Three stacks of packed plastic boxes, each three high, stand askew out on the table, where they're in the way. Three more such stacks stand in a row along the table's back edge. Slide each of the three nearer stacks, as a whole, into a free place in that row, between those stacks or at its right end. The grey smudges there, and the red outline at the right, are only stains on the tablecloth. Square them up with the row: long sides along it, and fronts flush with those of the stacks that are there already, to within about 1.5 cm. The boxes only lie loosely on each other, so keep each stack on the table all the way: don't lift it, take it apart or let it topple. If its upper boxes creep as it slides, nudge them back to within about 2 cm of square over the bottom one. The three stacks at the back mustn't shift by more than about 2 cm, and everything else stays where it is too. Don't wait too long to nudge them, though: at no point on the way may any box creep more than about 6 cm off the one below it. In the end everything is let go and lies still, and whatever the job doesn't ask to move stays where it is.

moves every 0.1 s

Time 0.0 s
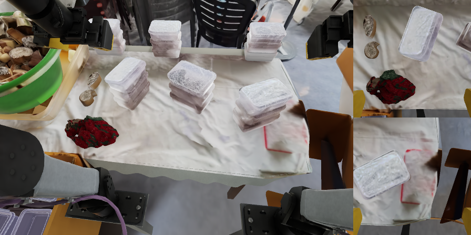C555 R587566330502589546600501492093 L451565346505588547600500490093

L511510498502502500464
L521520497504503501464
L520517496503502501482
L520514498507502500500
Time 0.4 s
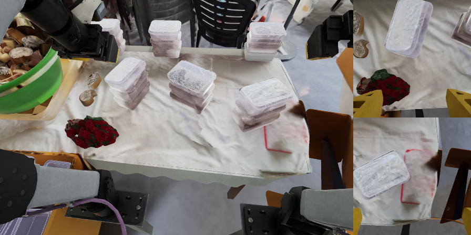C555 R587566330502589546600501492093 L457572344507588546599500485058

L521514502510502499500
L526522499510503499500
L530522501512505498500
L529521504514505497500
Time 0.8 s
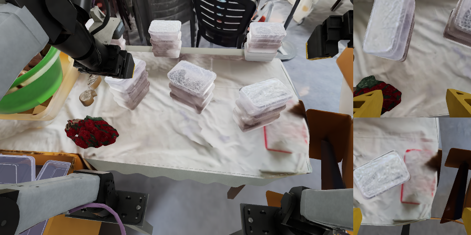C555 R587566330502589546600501492093 L466582341511585551597501478058

L528520505514504497500
L528520507515505496500
L529520508516505495500
L528520508516506495500
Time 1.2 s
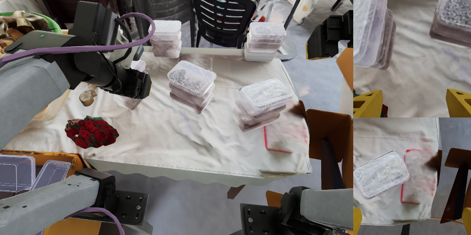C555 R587566330502589546600501492093 L475593340518580557595501469058

L529520509516506494500
L529519511517506493500
L529519511517506493500
L528519512517507492500
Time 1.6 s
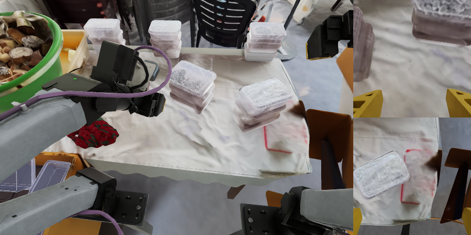C555 R587566330502589546600501492093 L484606339526574562592501460058

L528517514517507491500
L528517515517507491500
L530518515517508491500
L530518515516508491500
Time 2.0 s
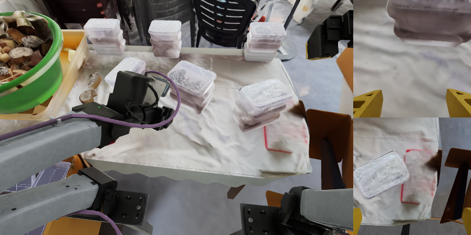C555 R587566330502589546600501492093 L490619339534567566588501453058

L527515515516507490500
L522502515515505491500
L521496515514505491500
L520493515514505492500
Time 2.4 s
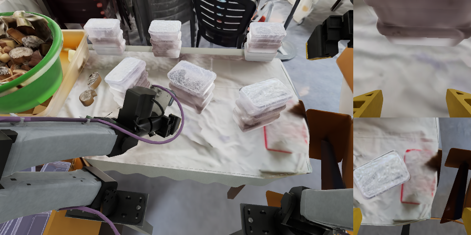C555 R587566330502589546600501492093 L495626341539561569587500450058

L517499512511505493500
L514501508509504495500
L513497508509504495500
L513495507508504495500
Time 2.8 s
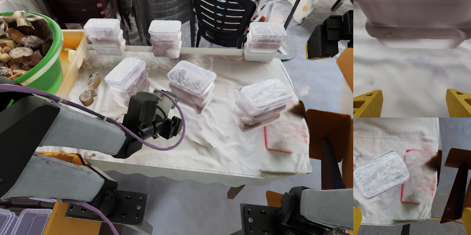C555 R587566330502589546600501492093 L497630343543557570585500448058

L511496506507504496500
L510498504506504496500
L510499503506503497500
L509500502505503497500
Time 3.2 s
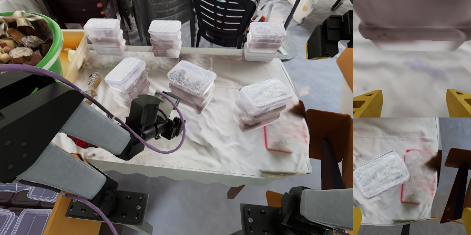C555 R587566330502589546600501492093 L499633344545555571585500447058

L508496502505503497500
L505494503505502498500
L505493502504502498500
L504495501503502499500
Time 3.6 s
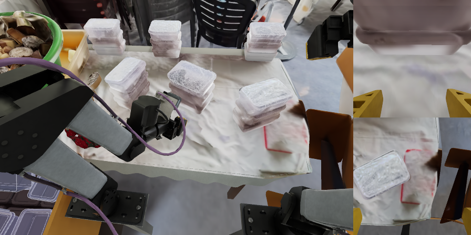C555 R587566330502589546600501492093 L500632345546552572584500446058

L503497500
L503498500
L503499499
L502500499
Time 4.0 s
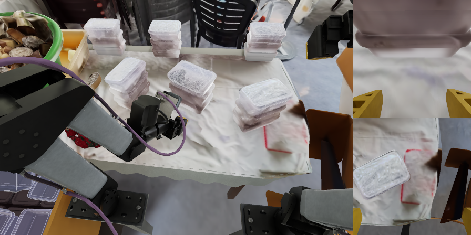C555 R587566330502589546600501492093 L500631345547551572584500445058

hold
hold
hold
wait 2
L504502508501500499500
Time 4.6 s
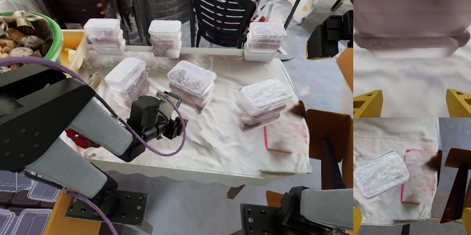C555 R587566330502589546600501492093 L501632345548550572583501445058

L508503517502501498500
L513502524503501498500
L517492531506500496500
L517485532508499495500
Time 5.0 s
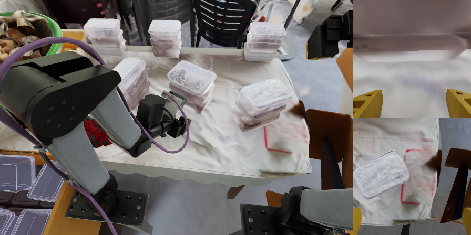C555 R587566330502589546600501492093 L504635349549551571582500443058

L515486529507499495500
L513490525506497496500
L514492524505495497500
L515492523504489497500
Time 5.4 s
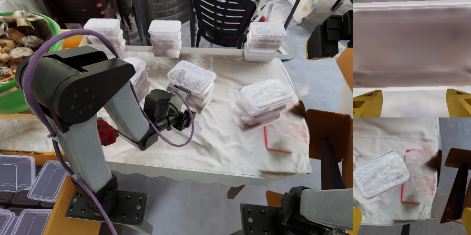C555 R587566330502589546600501492093 L509635355549547573583501444058

L517492522504484497500
L517491524505479496500
L514492526504476496500
L510492528504474496500
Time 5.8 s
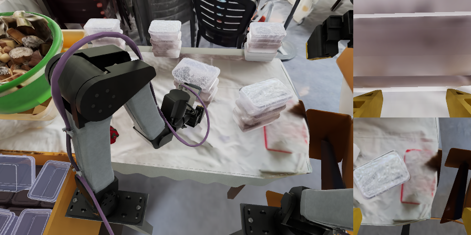C555 R587566330502589546600501492093 L517634360539544581589502455058

L507493529504473496500
L504495529504472497500
L502497528503472498500
L500498528503472499500
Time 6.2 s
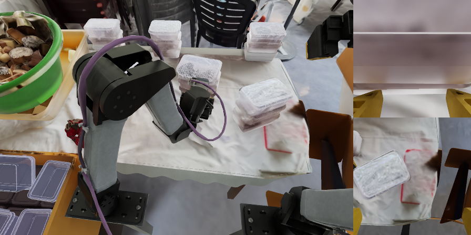C555 R587566330502589546600501492093 L522632367523539589597501475058

L498499528503472500500
L496500531503472500500
L494501534503472501500
L490502537503478501500
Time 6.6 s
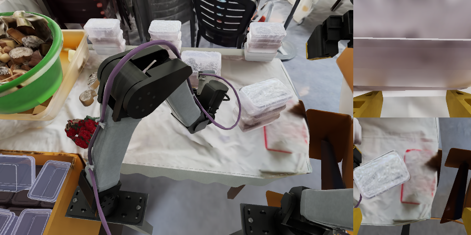C555 R587566330502589546600501492093 L526632377504535594600500495058

L487502535503484502500
L483503532502489502500
L483502528501491502500
L484500525501495502500
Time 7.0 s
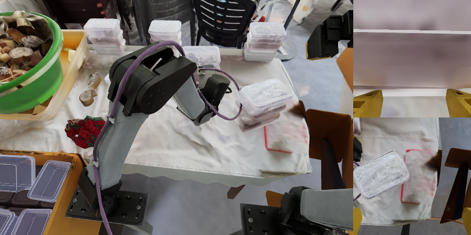C555 R587566330502589546600501492093 L525632385497533595600499503058

L487499521501498502500
L488500520500501502500
L491500519500502501500
L492499519500502501500
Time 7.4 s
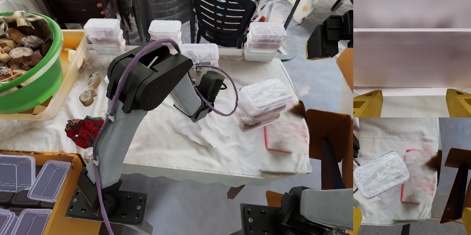C555 R587566330502589546600501492093 L523633389499533594600501501058

L494498518501502501500
L495498517501502500500
L495498517501502500500
L496497514
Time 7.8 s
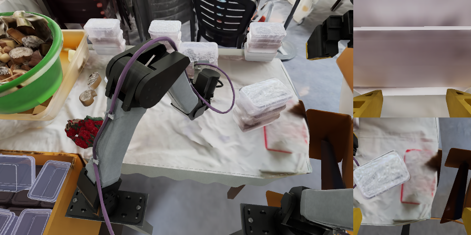C555 R587566330502589546600501492093 L522633391502533594600501497058

L496497512
L496497510
L496497509
L496497509
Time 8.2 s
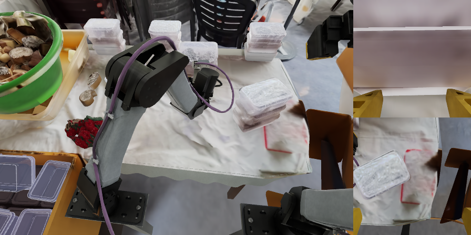C555 R587566330502589546600501492093 L522633392503533594600502496058

L496497509
L496498508
L497498505
L497499502
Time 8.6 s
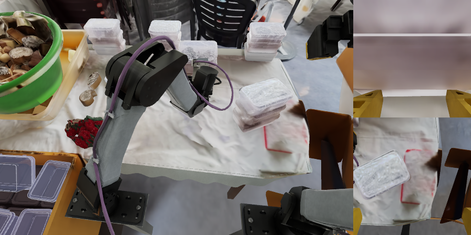C555 R587566330502589546600501492093 L522632394503533594600501497058

L498500501
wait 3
L500500508
L501500516
L501500525500502500500
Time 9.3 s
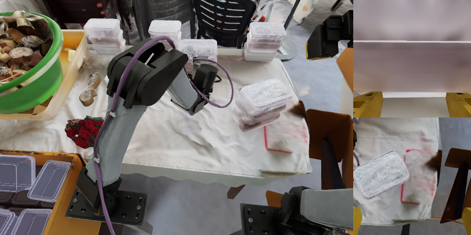C555 R587566330502589546600501492093 L522632397502531595600500498058

L500502528499504501500
L500503527498508501500
L502503525498510502500
L506504527498509502500
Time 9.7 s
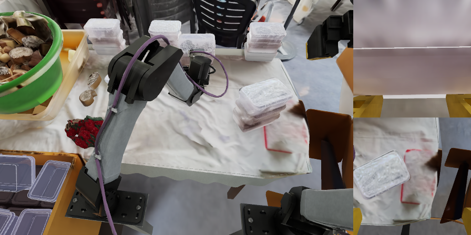C555 R587566330502589546600501492093 L519631408504530595600500495058

L511503530498508501500
L512504520497506501500
L511504517497505501500
L510506515497505502500
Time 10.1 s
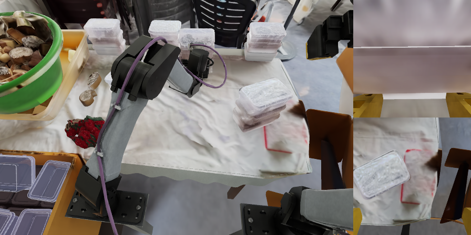C555 R587566330502589546600501492093 L520631416507530595600500493058

L511505517497504501500
L508505511497504501500
L507505508497504501500
L507506507497503501500
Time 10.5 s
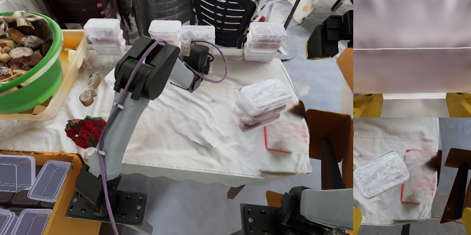C555 R587566330502589546600501492093 L522631422508531595600500492058

L507506508498503501500
L507505508498503501500
L506506506497503501500
L506506506497503501500
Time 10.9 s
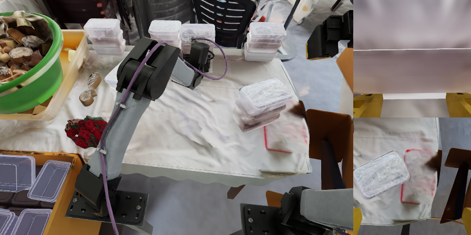C555 R587566330502589546600501492093 L522631425508530595600500492058

L506506506497503501500
L506506504497503501500
L506506501498503501500
L505506498498503501500
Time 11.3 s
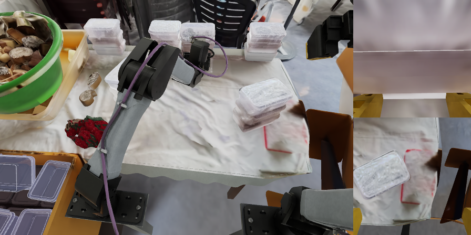C555 R587566330502589546600501492093 L522631427508531595600500492058

L505506498498503501500
L505506498498503501500
L505505498498503501500
L505505498498502500500
L504505498
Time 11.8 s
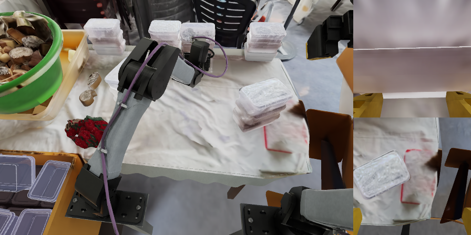C555 R587566330502589546600501492093 L523631427508531595600501491058

L503504498
L503503498
L501501499
L501499499
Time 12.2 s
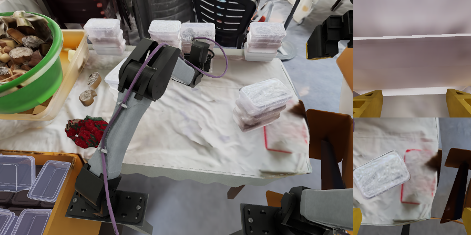C555 R587566330502589546600501492093 L523633427510533594599501489058

hold
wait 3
R500506498501499499464 L499500489
R499511496501499499464 L497500478
R498516494503498499481 L495493472
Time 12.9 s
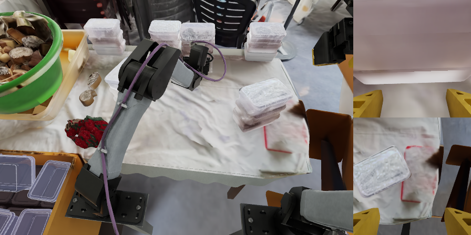C555 R586570328502590544600502492058 L522635424509534594600500490058

R499514495506497498500 L498476472
R499514496508496498500 L502462483
R499514498510495498500 L503446495
R499509502509495499500 L501445503504500499500
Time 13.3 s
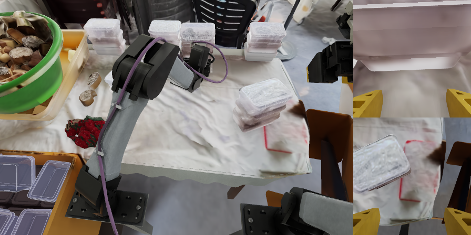C555 R586577324502589546600501494058 L522631418510536593599501489058

R499511502510494499500 L500455511504499499500
R498513502511493499500 L501468518503499499500
R497520499512492499500 L502480521
R496519499513491499500 L499490524
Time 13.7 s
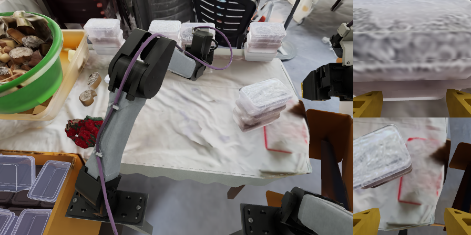C555 R585585322500586551600501498058 L525619424510531595599499490058

R496517502514490499500 L496504517
R496516503514490499500 L494511511497500503500
R495516504514489500500 L493509495497501503500
R494516504515489500500 L494503483
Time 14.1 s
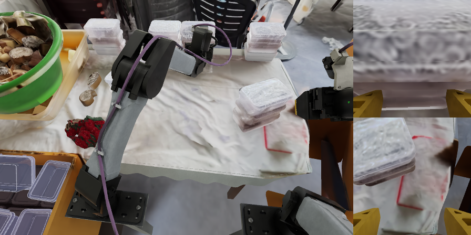C555 R584595319496581558600502504058 L524622426509533594600500490058

R494515505515489500500 L487503471499497502500
R493514505515489500500 L482495463500494501500
R495505507512491499500 L486476475505493498500
R495504507511491499500 L488466476507490496500
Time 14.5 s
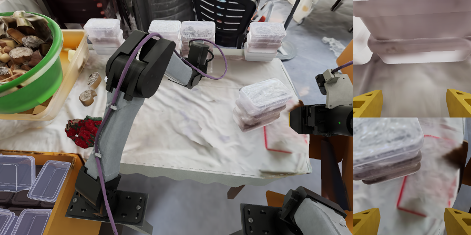C555 R583602318491576564599503510058 L518631415504541591600505494058

R495504507511491499500 L485467474507486495500
R495509504511492500500 L479476467505484496500
R494512503511492500500 L476482464503481496500
R494512504512491500500 L474485463502479496500
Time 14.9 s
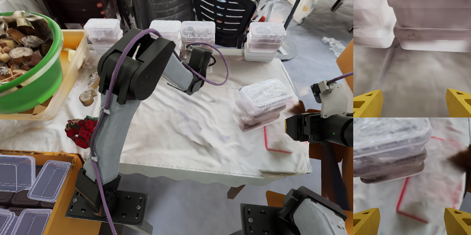C555 R582607318488572569599503515058 L513629405492541591600504507058

R494508504511492500500 L477485469502481497500
R494509505511491500500 L475488467501479497500
R493510505512491500500 L472492463500478498500
R494509505511492500500 L474494467499481499500
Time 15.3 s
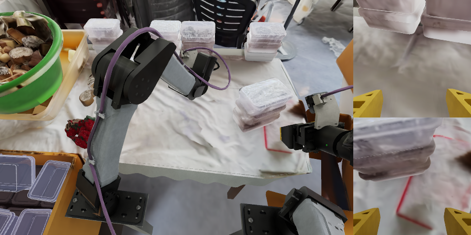C555 R581614317483567572598503520058 L508629396477542588597502524058

R493510505511491500500 L472495464499480499500
R493510506513491500500 L470495462499478499500
R494508505511492500500 L473495466499481499500
R493509505511492500500 L471496463499480499500
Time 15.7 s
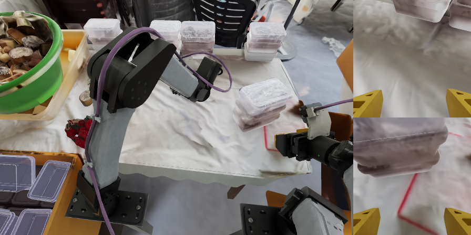C555 R580620317479562575597503524058 L503630388464545582592501540058

R494509507512492500500 L467497460498479500500
R494510506510493501500 L469497463498481501500
R494510505509493501500 L466497460498481501500
R495507507510493499500 L464497459499481501500
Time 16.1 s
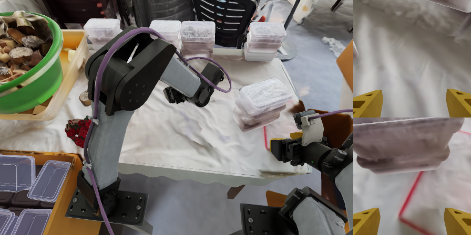C555 R578626317475558577596504529058 L497632378452549573584501555058

R495508507510494499500 L464495459499481501500
R495507506509495500500 L465494462499484501500
R496503507509495499500 L467494466499487502500
R497500507508496499500 L470492471500490503500
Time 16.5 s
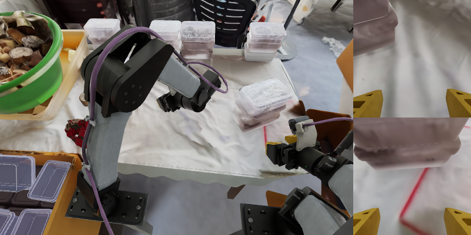C555 R577631317472555578595503531058 L490634370444552564575499566058

R498498506508496499500 L474491476501492503500
R497498505507496500500 L478491480501494504500
R497498505506496500500 L480490483501495504500
R496498504505497500500 L482490485500496504500
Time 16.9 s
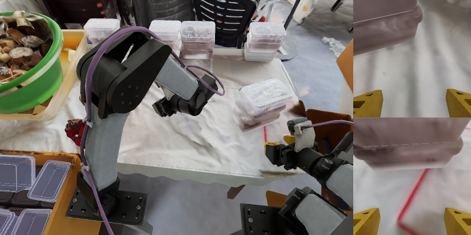C555 R577632318471553580594502533058 L486635366441553561571499570058

R496498503505497500500 L482489486500496504500
R496499503504497501500 L482489486500496504500
R496499502504497501500 L482490485500497504500
R496498502503497501500 L485491487500498505500
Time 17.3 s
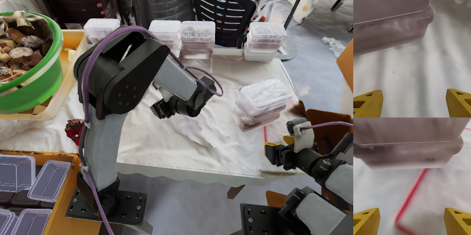C555 R577633319471553580594501533058 L484635364440553560569498572058

R496497501503498501500 L487490489500498505500
R496495502504498501500 L489490492500499505500
R496496502503498501500 L489490493500499505500
R496496501503497501500 L490490493500499505500
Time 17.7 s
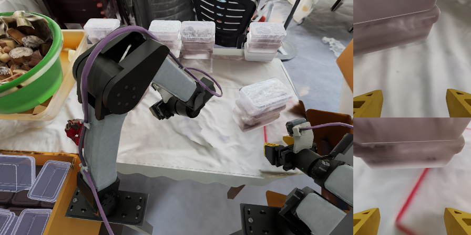C555 R577633319471552580594501533058 L483635363439553559569498573058

R496496501502498502500 L490489493500499505500
R497497501 L491490494500499505500
R499498501 L493493496500500504500
R499499500 L496497497
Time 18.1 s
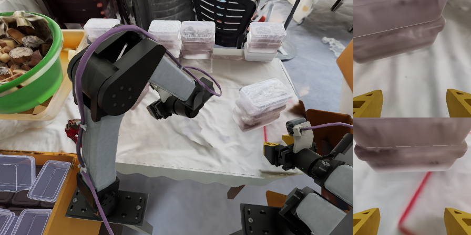C555 R576632319469550581594501535058 L481632361437550559568500573058

R500500500 L498499498
hold
hold
hold
R497501505 L492500505
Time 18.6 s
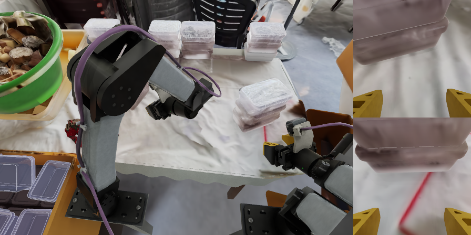C555 R575632319469550581594501535058 L480632361436550559568502573058

R494501511499500499500 L483501509501499500500
R493502515 L478501512
R497503517498503498500 L478501515502499501500
R502503517498505498500 L484500515
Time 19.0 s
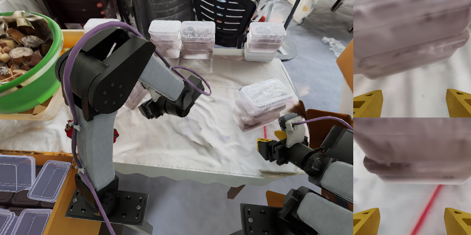C555 R571633323464550579592503540058 L473633363434549557566503575058

R503502518500506498500 L487500513503501500500
R505499519502506497500 L488499511503501499500
R505497520504505497500 L487498510503501499500
R505496519505505497500 L487498510503502499500
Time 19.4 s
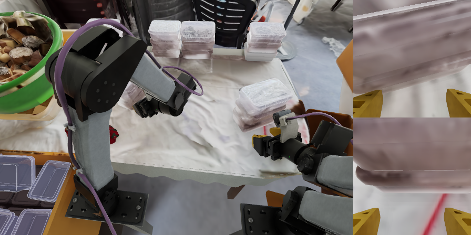C555 R569634327464551578592505539058 L468633364433548557567503575058

R505495519505505497500 L488499510503504499500
R505494519506505497500 L487499510503505499500
R505494519506505498500 L488499512502506498500
R504494519507505498500 L491499514502507497500
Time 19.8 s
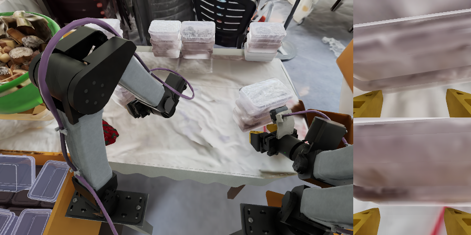C555 R568634330464549580592505538058 L462632364434546559568505573058

R503493520507505498500 L494499515503509497500
R503492521508505497500 L496500515503510497500
R502491523509506497500 L497500515503511496500
R501490526509507497500 L497498517503512496500
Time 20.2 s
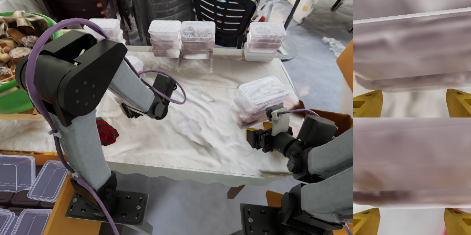C555 R566636334465547581593506537058 L457633364437546562573507568058

R501488529509507498500 L498497518504513496500
R501486533510508498500 L499496518505515496500
R502484537510509498500 L501495519505516496500
R501484541511511497500 L501494520506517496500
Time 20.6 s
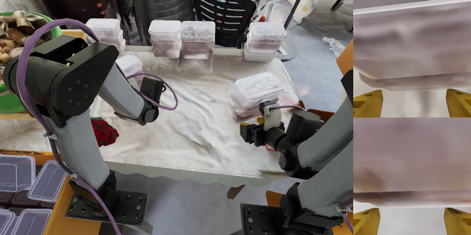C555 R562636340467545583594505535058 L453634365443548567579508561058

R501484543511512498500 L502491522506519495500
R501485544511513498500 L502491523507521496500
R502484543511514498500 L502489524508522496500
R502484543511514499500 L503488525509523496500
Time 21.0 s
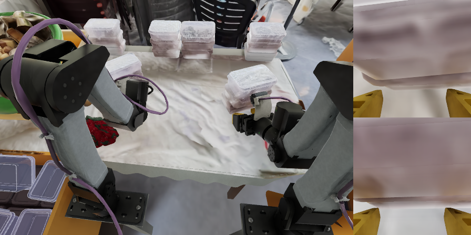C555 R559636351472542586595503530058 L449635367454549574586507550058

R502484543511515499500 L504487525509524496500
R503486542510515499500 L505487525509524497500
R503486541510515499500 L506487524509525498500
R504487541509515499500 L507488524510525498500
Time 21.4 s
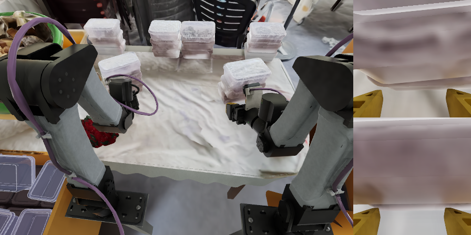C555 R556635361479538590597502522058 L446635370467549581593504536058

R504488540507516499500 L508489523509525498500
R504488540506516499500 L508490522509525498500
R504491538504516499500 L509489521509525498500
R506495535502516499500 L510489521510524499500
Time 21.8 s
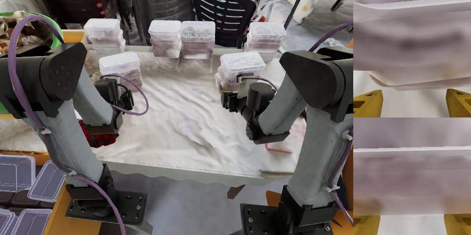C555 R554633373488534593599501513058 L443635373480548585598503521058

R507498530501515499500 L511488521510522499500
R508499525501514499500 L511486521510520499500
R508499516501511499500 L512484520510517499500
R508500514501510499500 L511484519510515499500
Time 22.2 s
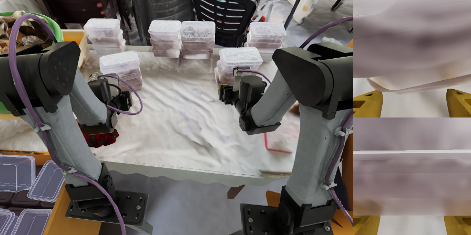C555 R554632379494534594600501506058 L443636374490548587599501510058

R508499513501510499500 L511485518510514499500
R508499515501510499500 L510485518510514499500
R507499514501509499500 L509485518510513499500
R507499513501509498500 L509485517510513499500
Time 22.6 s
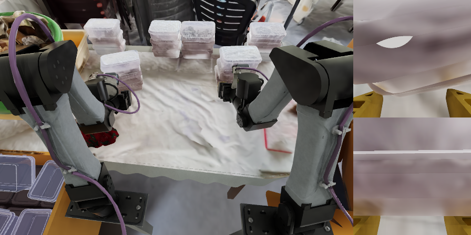C555 R554632382498534594600501501058 L443636376496547588600501504058

R506499513501508498500 L508485517510513499500
R506499512501508498500 L508486516510512499500
R506499509501507499500 L508486515510510500500
R506499506502506499500 L508486513509509500500
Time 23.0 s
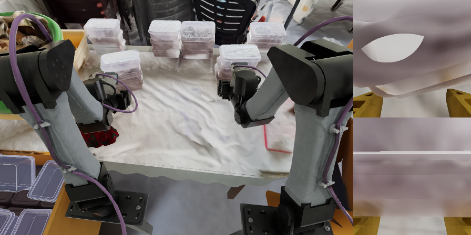C555 R554633385501534594600501499058 L443636377500546589600500500058

R506499505502506499500 L508486513509508500500
R506498505502505499500 L508486513509508500500
R506497505502505499500 L508486512509507500500
R505496504502504499500 L508486511508506500500
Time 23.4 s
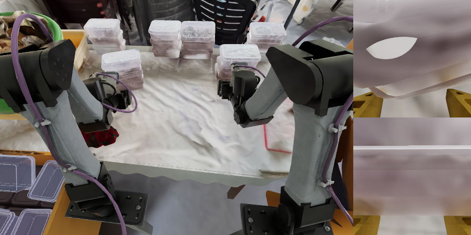C555 R554633385503534594600500497058 L443635378503545589600500497058

R505497503502504499500 L506486508507505500500
R504497502501503499500 L505487507506504500500
R502498501 L503490505505502500500
R501498501 L501494503503501500500
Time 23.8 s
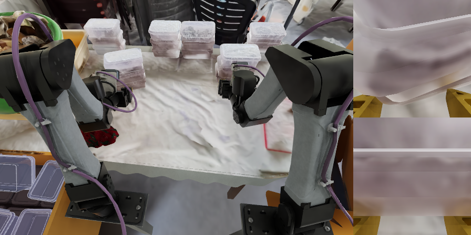C555 R556633386506533594600499494058 L445633380507540591600500493058

L499497501
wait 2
L498501500
L498501499
L499502499
L499501499
L499501499
L499502499
L499502499
L499501499
L499501499
L499501500
L499501500
L499502499
L499501490
L500500481
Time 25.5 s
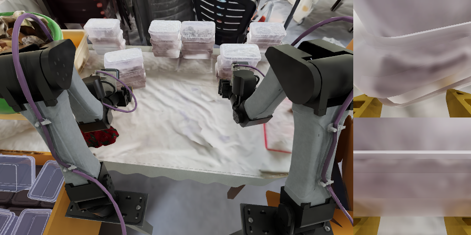C555 R556632386507533594600499493058 L445632379507539592600500492058

L507500473497494500500
L513497473496490500500
L512494483498491501500
L513499488496489499500
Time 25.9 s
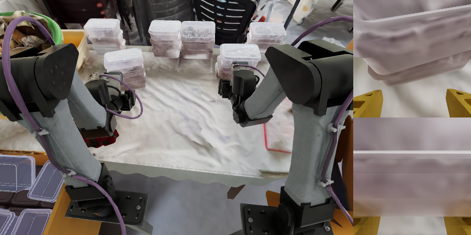C555 R556632386507533594600499493058 L449630373502540592600501498058

L510506489494486499500
L510509488493485498500
L507508489494489499500
L501508489495488499500
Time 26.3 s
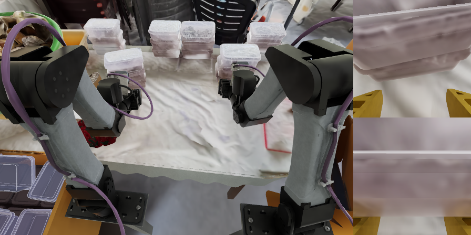C555 R556632386507533594600499493058 L454630372493542590600501507058

L501507491495489499500
L504506492496490499500
L506504493496491499500
L505502495497491499500
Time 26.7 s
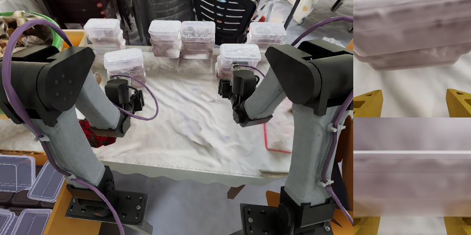C555 R556632386507533594600499493058 L455632371486545588599501515058

L505500496498491499500
L502500497498493499500
L500501496498495499500
L498501497499496499500
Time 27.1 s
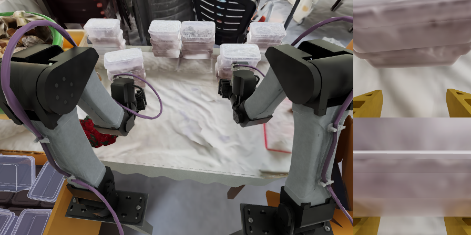C555 R556632386507533594600499493058 L456632371482546587598501520058

L499501497
L500500497
L501500498
L502500498
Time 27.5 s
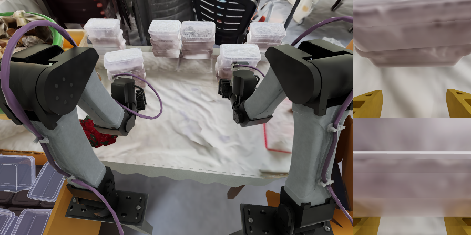C555 R556632386507533594600499493058 L456632371481546587598501521058

L501501498
hold
hold
hold
R502499506501497500500 L499501506
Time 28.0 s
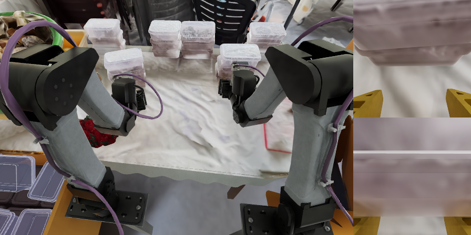C555 R556632386506533594600499494058 L456632370480546586598500522058

R503499512501494500500 L498502514
R504499520501492500500 L497502520501500501500
R505500525500491500500 L497504521
R503501530499494499500 L495507518
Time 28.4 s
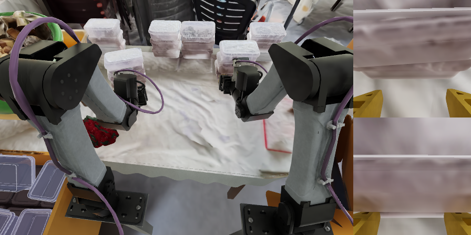C555 R556631392500531595600501500058 L456631376480545587597500523058

R499503532498497499500 L494505517
R496505528498502499500 L495504518
R497508522497505498500 L495506516499503501500
R500510516496508498500 L495508517499505502500
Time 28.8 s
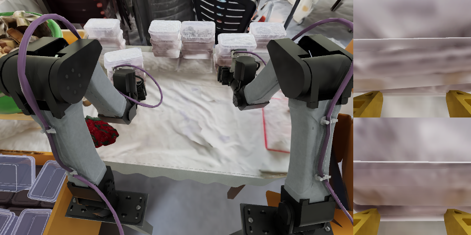C555 R555629402500529596600501499058 L455630381480544588597499523058

R499511514496510499500 L494509518500507502500
R502511519496510499500 L492506522501510502500
R505512524496508499500 L493501526503513502500
R508512528496506499500 L494498529505514501500
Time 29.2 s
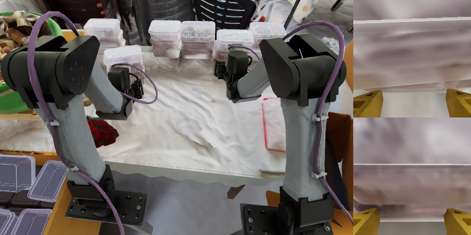C555 R554629409506529596600501493058 L452633386485545588599500517058

R509512526495505499500 L497497529506515501500
R509513522495504499500 L500497526505514501500
R508513513495503499500 L502497519505511501500
R510514510495503499500 L503497516504510502500
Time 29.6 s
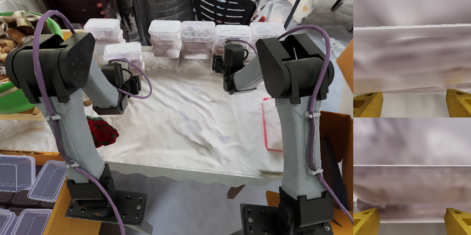C555 R553628417507529596600501492058 L450632392493543590600499509058

R511515509495502499500 L502499514504510501500
R511515511495502499500 L501499515504509501500
R511516509495502499500 L501500514504508501500
R510516508494502499500 L501500513504508501500
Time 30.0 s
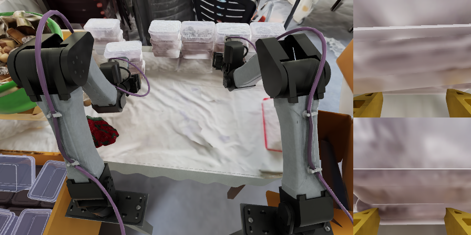C555 R554628420508528596600501491058 L450632395498542591600499503058

R510517507494502499500 L500499512504507501500
R509518507494502499500 L500499512503507501500
R509519505494501499500 L500499511503506501500
R509520502494501499500 L500500509503505502500
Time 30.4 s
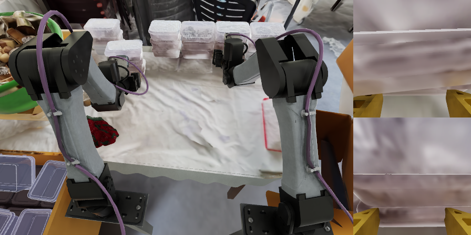C555 R554627423508527596600501491058 L450632397501540592600499500058

R509521499493501499500 L500501507502505502500
R509521498493502498500 L500502505502504501500
R509521498493502498500 L500502505502504501500
R509521498493502498500 L500502505502503501500
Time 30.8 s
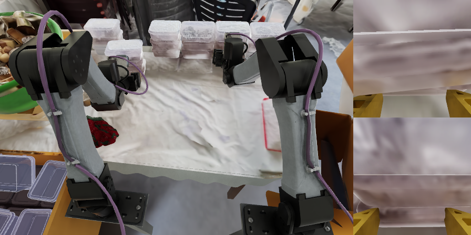C555 R554627424508528596600501491058 L450632397502540592600499498058

R508521497494501499500 L499502505502503501500
R507520496494501499500 L499501504502503501500
R504514497496501499500 L500499502
R500504498 L500498501
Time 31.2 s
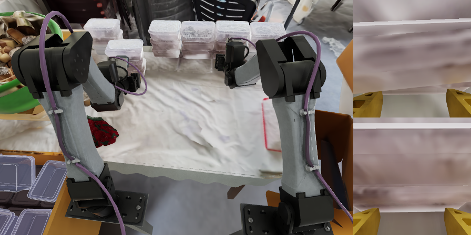C555 R557634423510534593599500489058 L450633398504539592600500496058

R496495500 L500498501
R496492501 L500498501
R497492501
R499492501
R499492501
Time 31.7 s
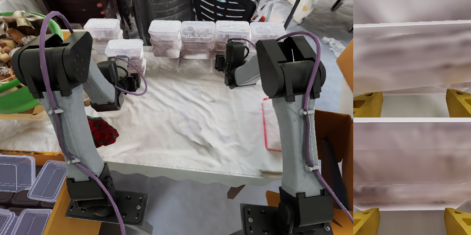C555 R558634423510535593599499489058 L450632398504539592600500495058

R499493500
R499493500
R499495500
R499496499
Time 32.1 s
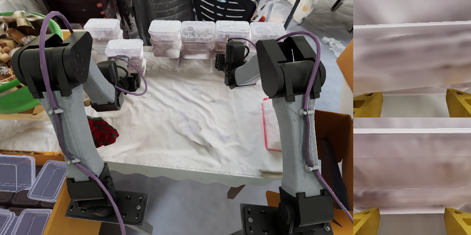C555 R558633423511533594599500489058 L450632398504539592600500495058

R499497499
R499497499
R498496500
R498496500
R499496501
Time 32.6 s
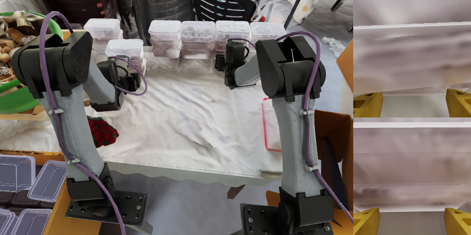C555 R557634423511533594599499489058 L450632398504539592600500495058

R499496501
R500496501
R500496501
R500496501
R500497500
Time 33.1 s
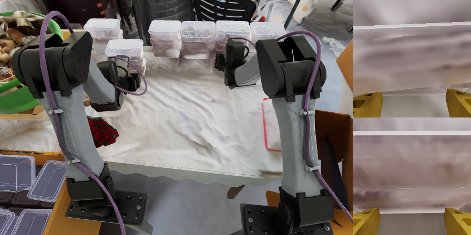C555 R557632423511533594599500489058 L450632398504539592600500495058

hold
hold
hold
R500502500
R499505490 L499500505500502500500
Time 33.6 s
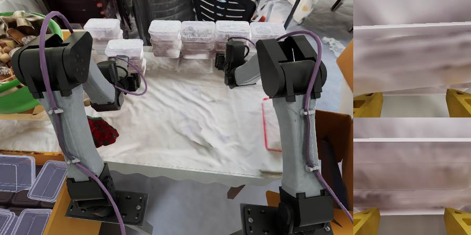C555 R557632423511532594599500489058 L450632399504538592600500495058

R498507479 L498500510501505500500
R497500473 L498500514501508500500
R496487475 L498504514501510500500
R496476475503500501535 L501506512500511500500
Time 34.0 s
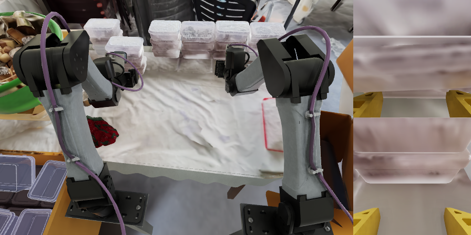C555 R556634413510536593599498490066 L448630404510535593599500490058

R496471472504501501535 L503507512499511500500
R496469471504501501519 L506507514499510500500
R496469472503501501500 L508507517499510500500
R498474478 L509508515499508500500
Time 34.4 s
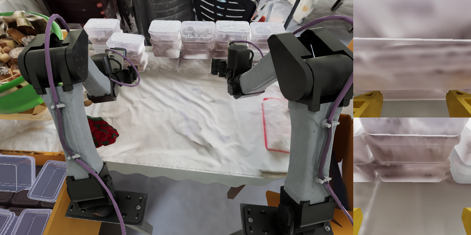C555 R555623404510533594600498490092 L448630410517532593598500482058

R499472481 L510509514498504500500
R500472481 L511510514498500500500
R499479482497501501500 L510510512498498499500
R499478482497501501500 L511510512497496499500
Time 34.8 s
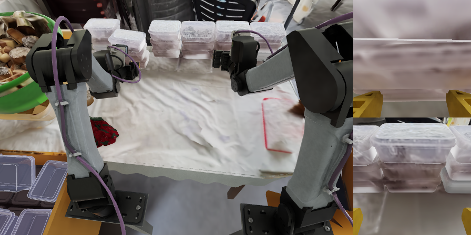C555 R554610399510529595600499490092 L449630416517530594598501482058

R500479482495501501500 L511510511496493499500
R500485483494502501500 L511510516496492499500
R500489486494502500500 L510510519496493499500
R500502491494501500500 L508511523496495498500
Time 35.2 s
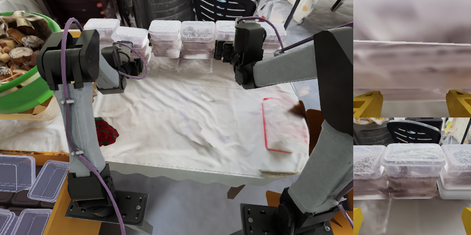C555 R553599394510528596599500490092 L452629422512529595599502487058

R501512494494501500500 L505511523496496498500
R502516497494501500500 L504511521495497498500
R502515498495501500500 L504512512495498499500
R501513498496501501500 L505512509495499499500
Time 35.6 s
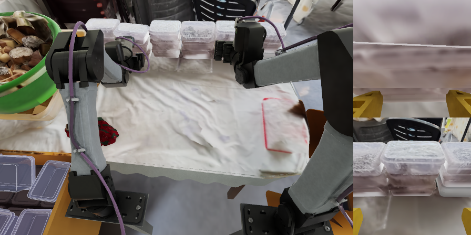C555 R553599394510530595599499490092 L452629429510529595599502489058

R502512499496501501500 L506512507495499499500
R501511499497501501500 L506512509495499499500
R501510499 L506512507495499499500
R501508500 L507512507495499499500
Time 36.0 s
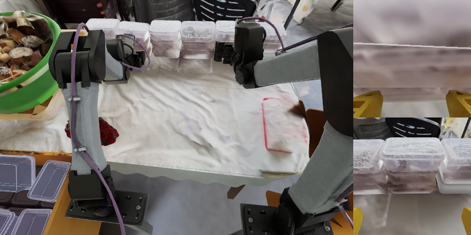C555 R554601393510532594599500489092 L452629432510529595599502489058

R501507500 L507513506496500499500
R501506501 L507513507496500498500
R500505501 L507513504496500498500
R500504501 L507513501495500498500
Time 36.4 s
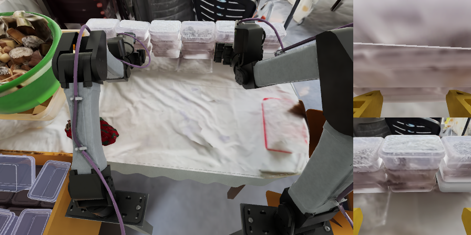C555 R554602393510533594599500489092 L452629435509529595599502490058

R500502501 L507513499495500499500
L506513498495500499500
L506513498495500499500
L506513498495500499500
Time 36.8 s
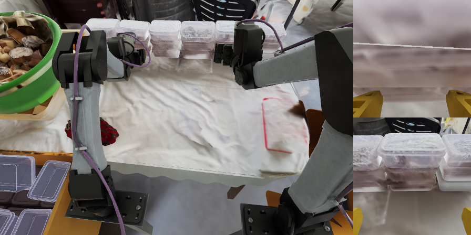C555 R554602393511533594599500489092 L453629435509530595599501490058

L506513497496500499500
L505512497496500499500
L503510497497500499500
L499506498
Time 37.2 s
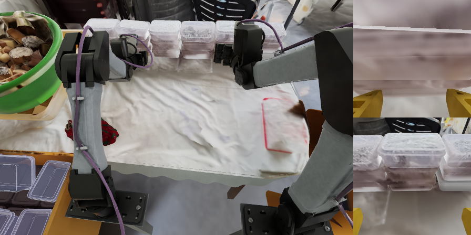C555 R554602393511533594599500489092 L455632435510532594599500489058

L497503499
L497501499
L497501499
L498501499
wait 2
L499500491
L498500482
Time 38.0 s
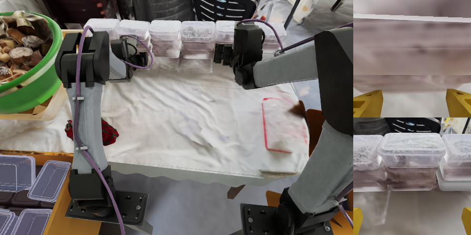C555 R554602393511533594599500489092 L455634433510534593599500489058

L497492478
L497472481503500500500
L496459488
L496446496504500500500
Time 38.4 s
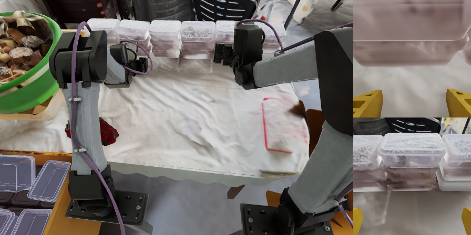C555 R554602393511533594599500489092 L455634427510537592599499489058

L496436501505500500500
L496435501505499500500
L496438503503499500500
L496440506
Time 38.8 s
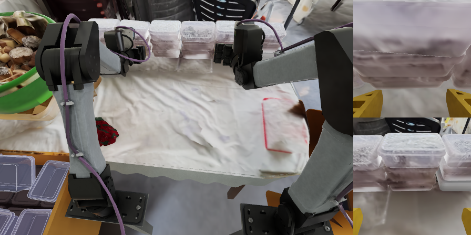C555 R554602393511533594599500489092 L455620427510535593599500489058

L497453512
L498464515
L499475516
L499483516
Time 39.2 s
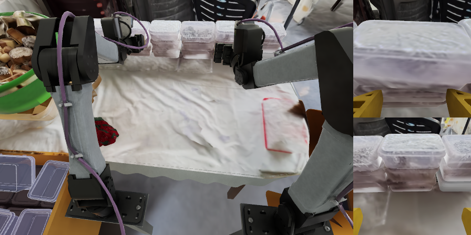C555 R554602393511533594599500489092 L455610432510533594599500489058

L500491513
L500497509
L499498495
L497495483
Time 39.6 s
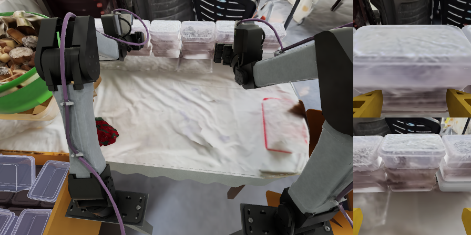C555 R554602393511533594599500489092 L455612433510534593599500490058

L496492471501500500535
L496481463503500500535
L494461463508500501518
L491449466511500501500
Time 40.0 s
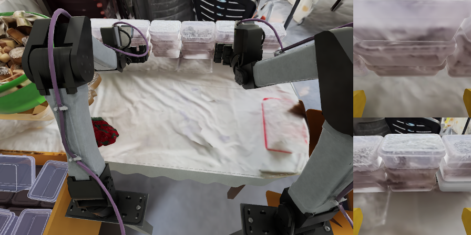C555 R554602393511533594599500489092 L454617420509542590600499490092

L491451472511500501500
L493459476510501501500
L496467480508501501500
L497472481507502500500
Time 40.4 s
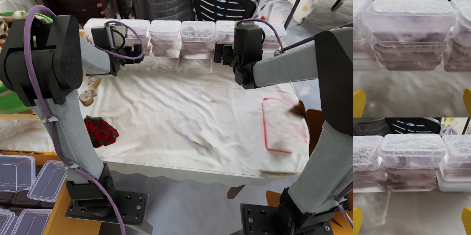C555 R554602393511533594599500489092 L453611412508538592600499491092

L497471484507502501500
L497471488507502501500
L498471491507502501500
L499472492507502501500
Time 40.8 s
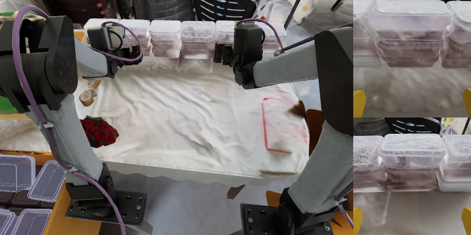C555 R554602393511533594599500489092 L452609408509538592600498491092

L498474491506502501500
L497475490506501501500
L497474490506501501500
L498476492506501501500
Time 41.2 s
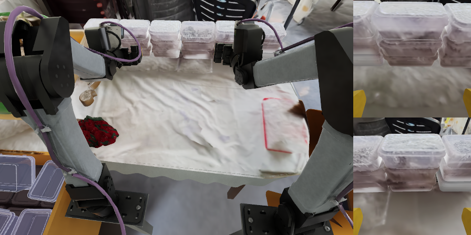C555 R554602393511533594599500489092 L452607406509537592600498491092

L499478495506502501500
L499480497505502501500
L499481497505502501500
L499481498505501501500
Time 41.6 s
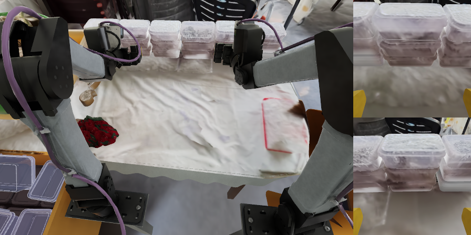C555 R554602393511533594599500489092 L452607405509537593600498491092

L499481498505501501500
L499482498505501501500
L499488499504501501500
L500495500
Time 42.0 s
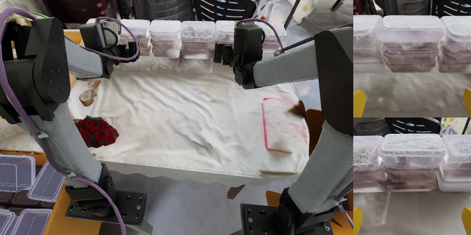C555 R554602393511533594599500489092 L451602405509533594600499490092

hold
hold
L500502500
L500502500
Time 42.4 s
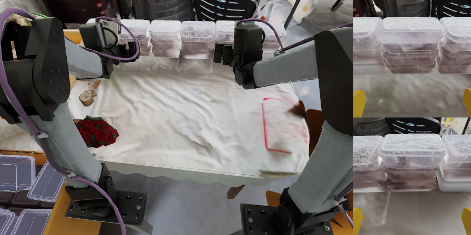C555 R554602393511533594599500489092 L451602405510532594599500490092

L500502500
hold
L500502500
hold
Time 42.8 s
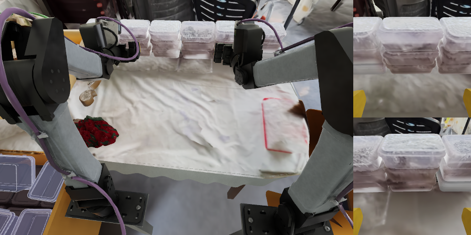C555 R554602393511533594599500489092 L451602405510532594599500490092

hold
hold
hold
hold
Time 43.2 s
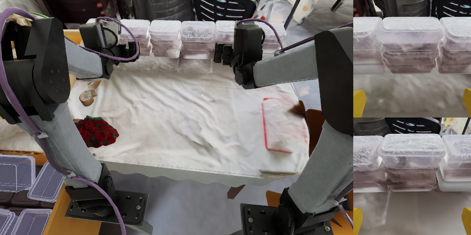C555 R554602393511533594599500489092 L451602405510532594599500490092

hold
hold
hold
hold
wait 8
done
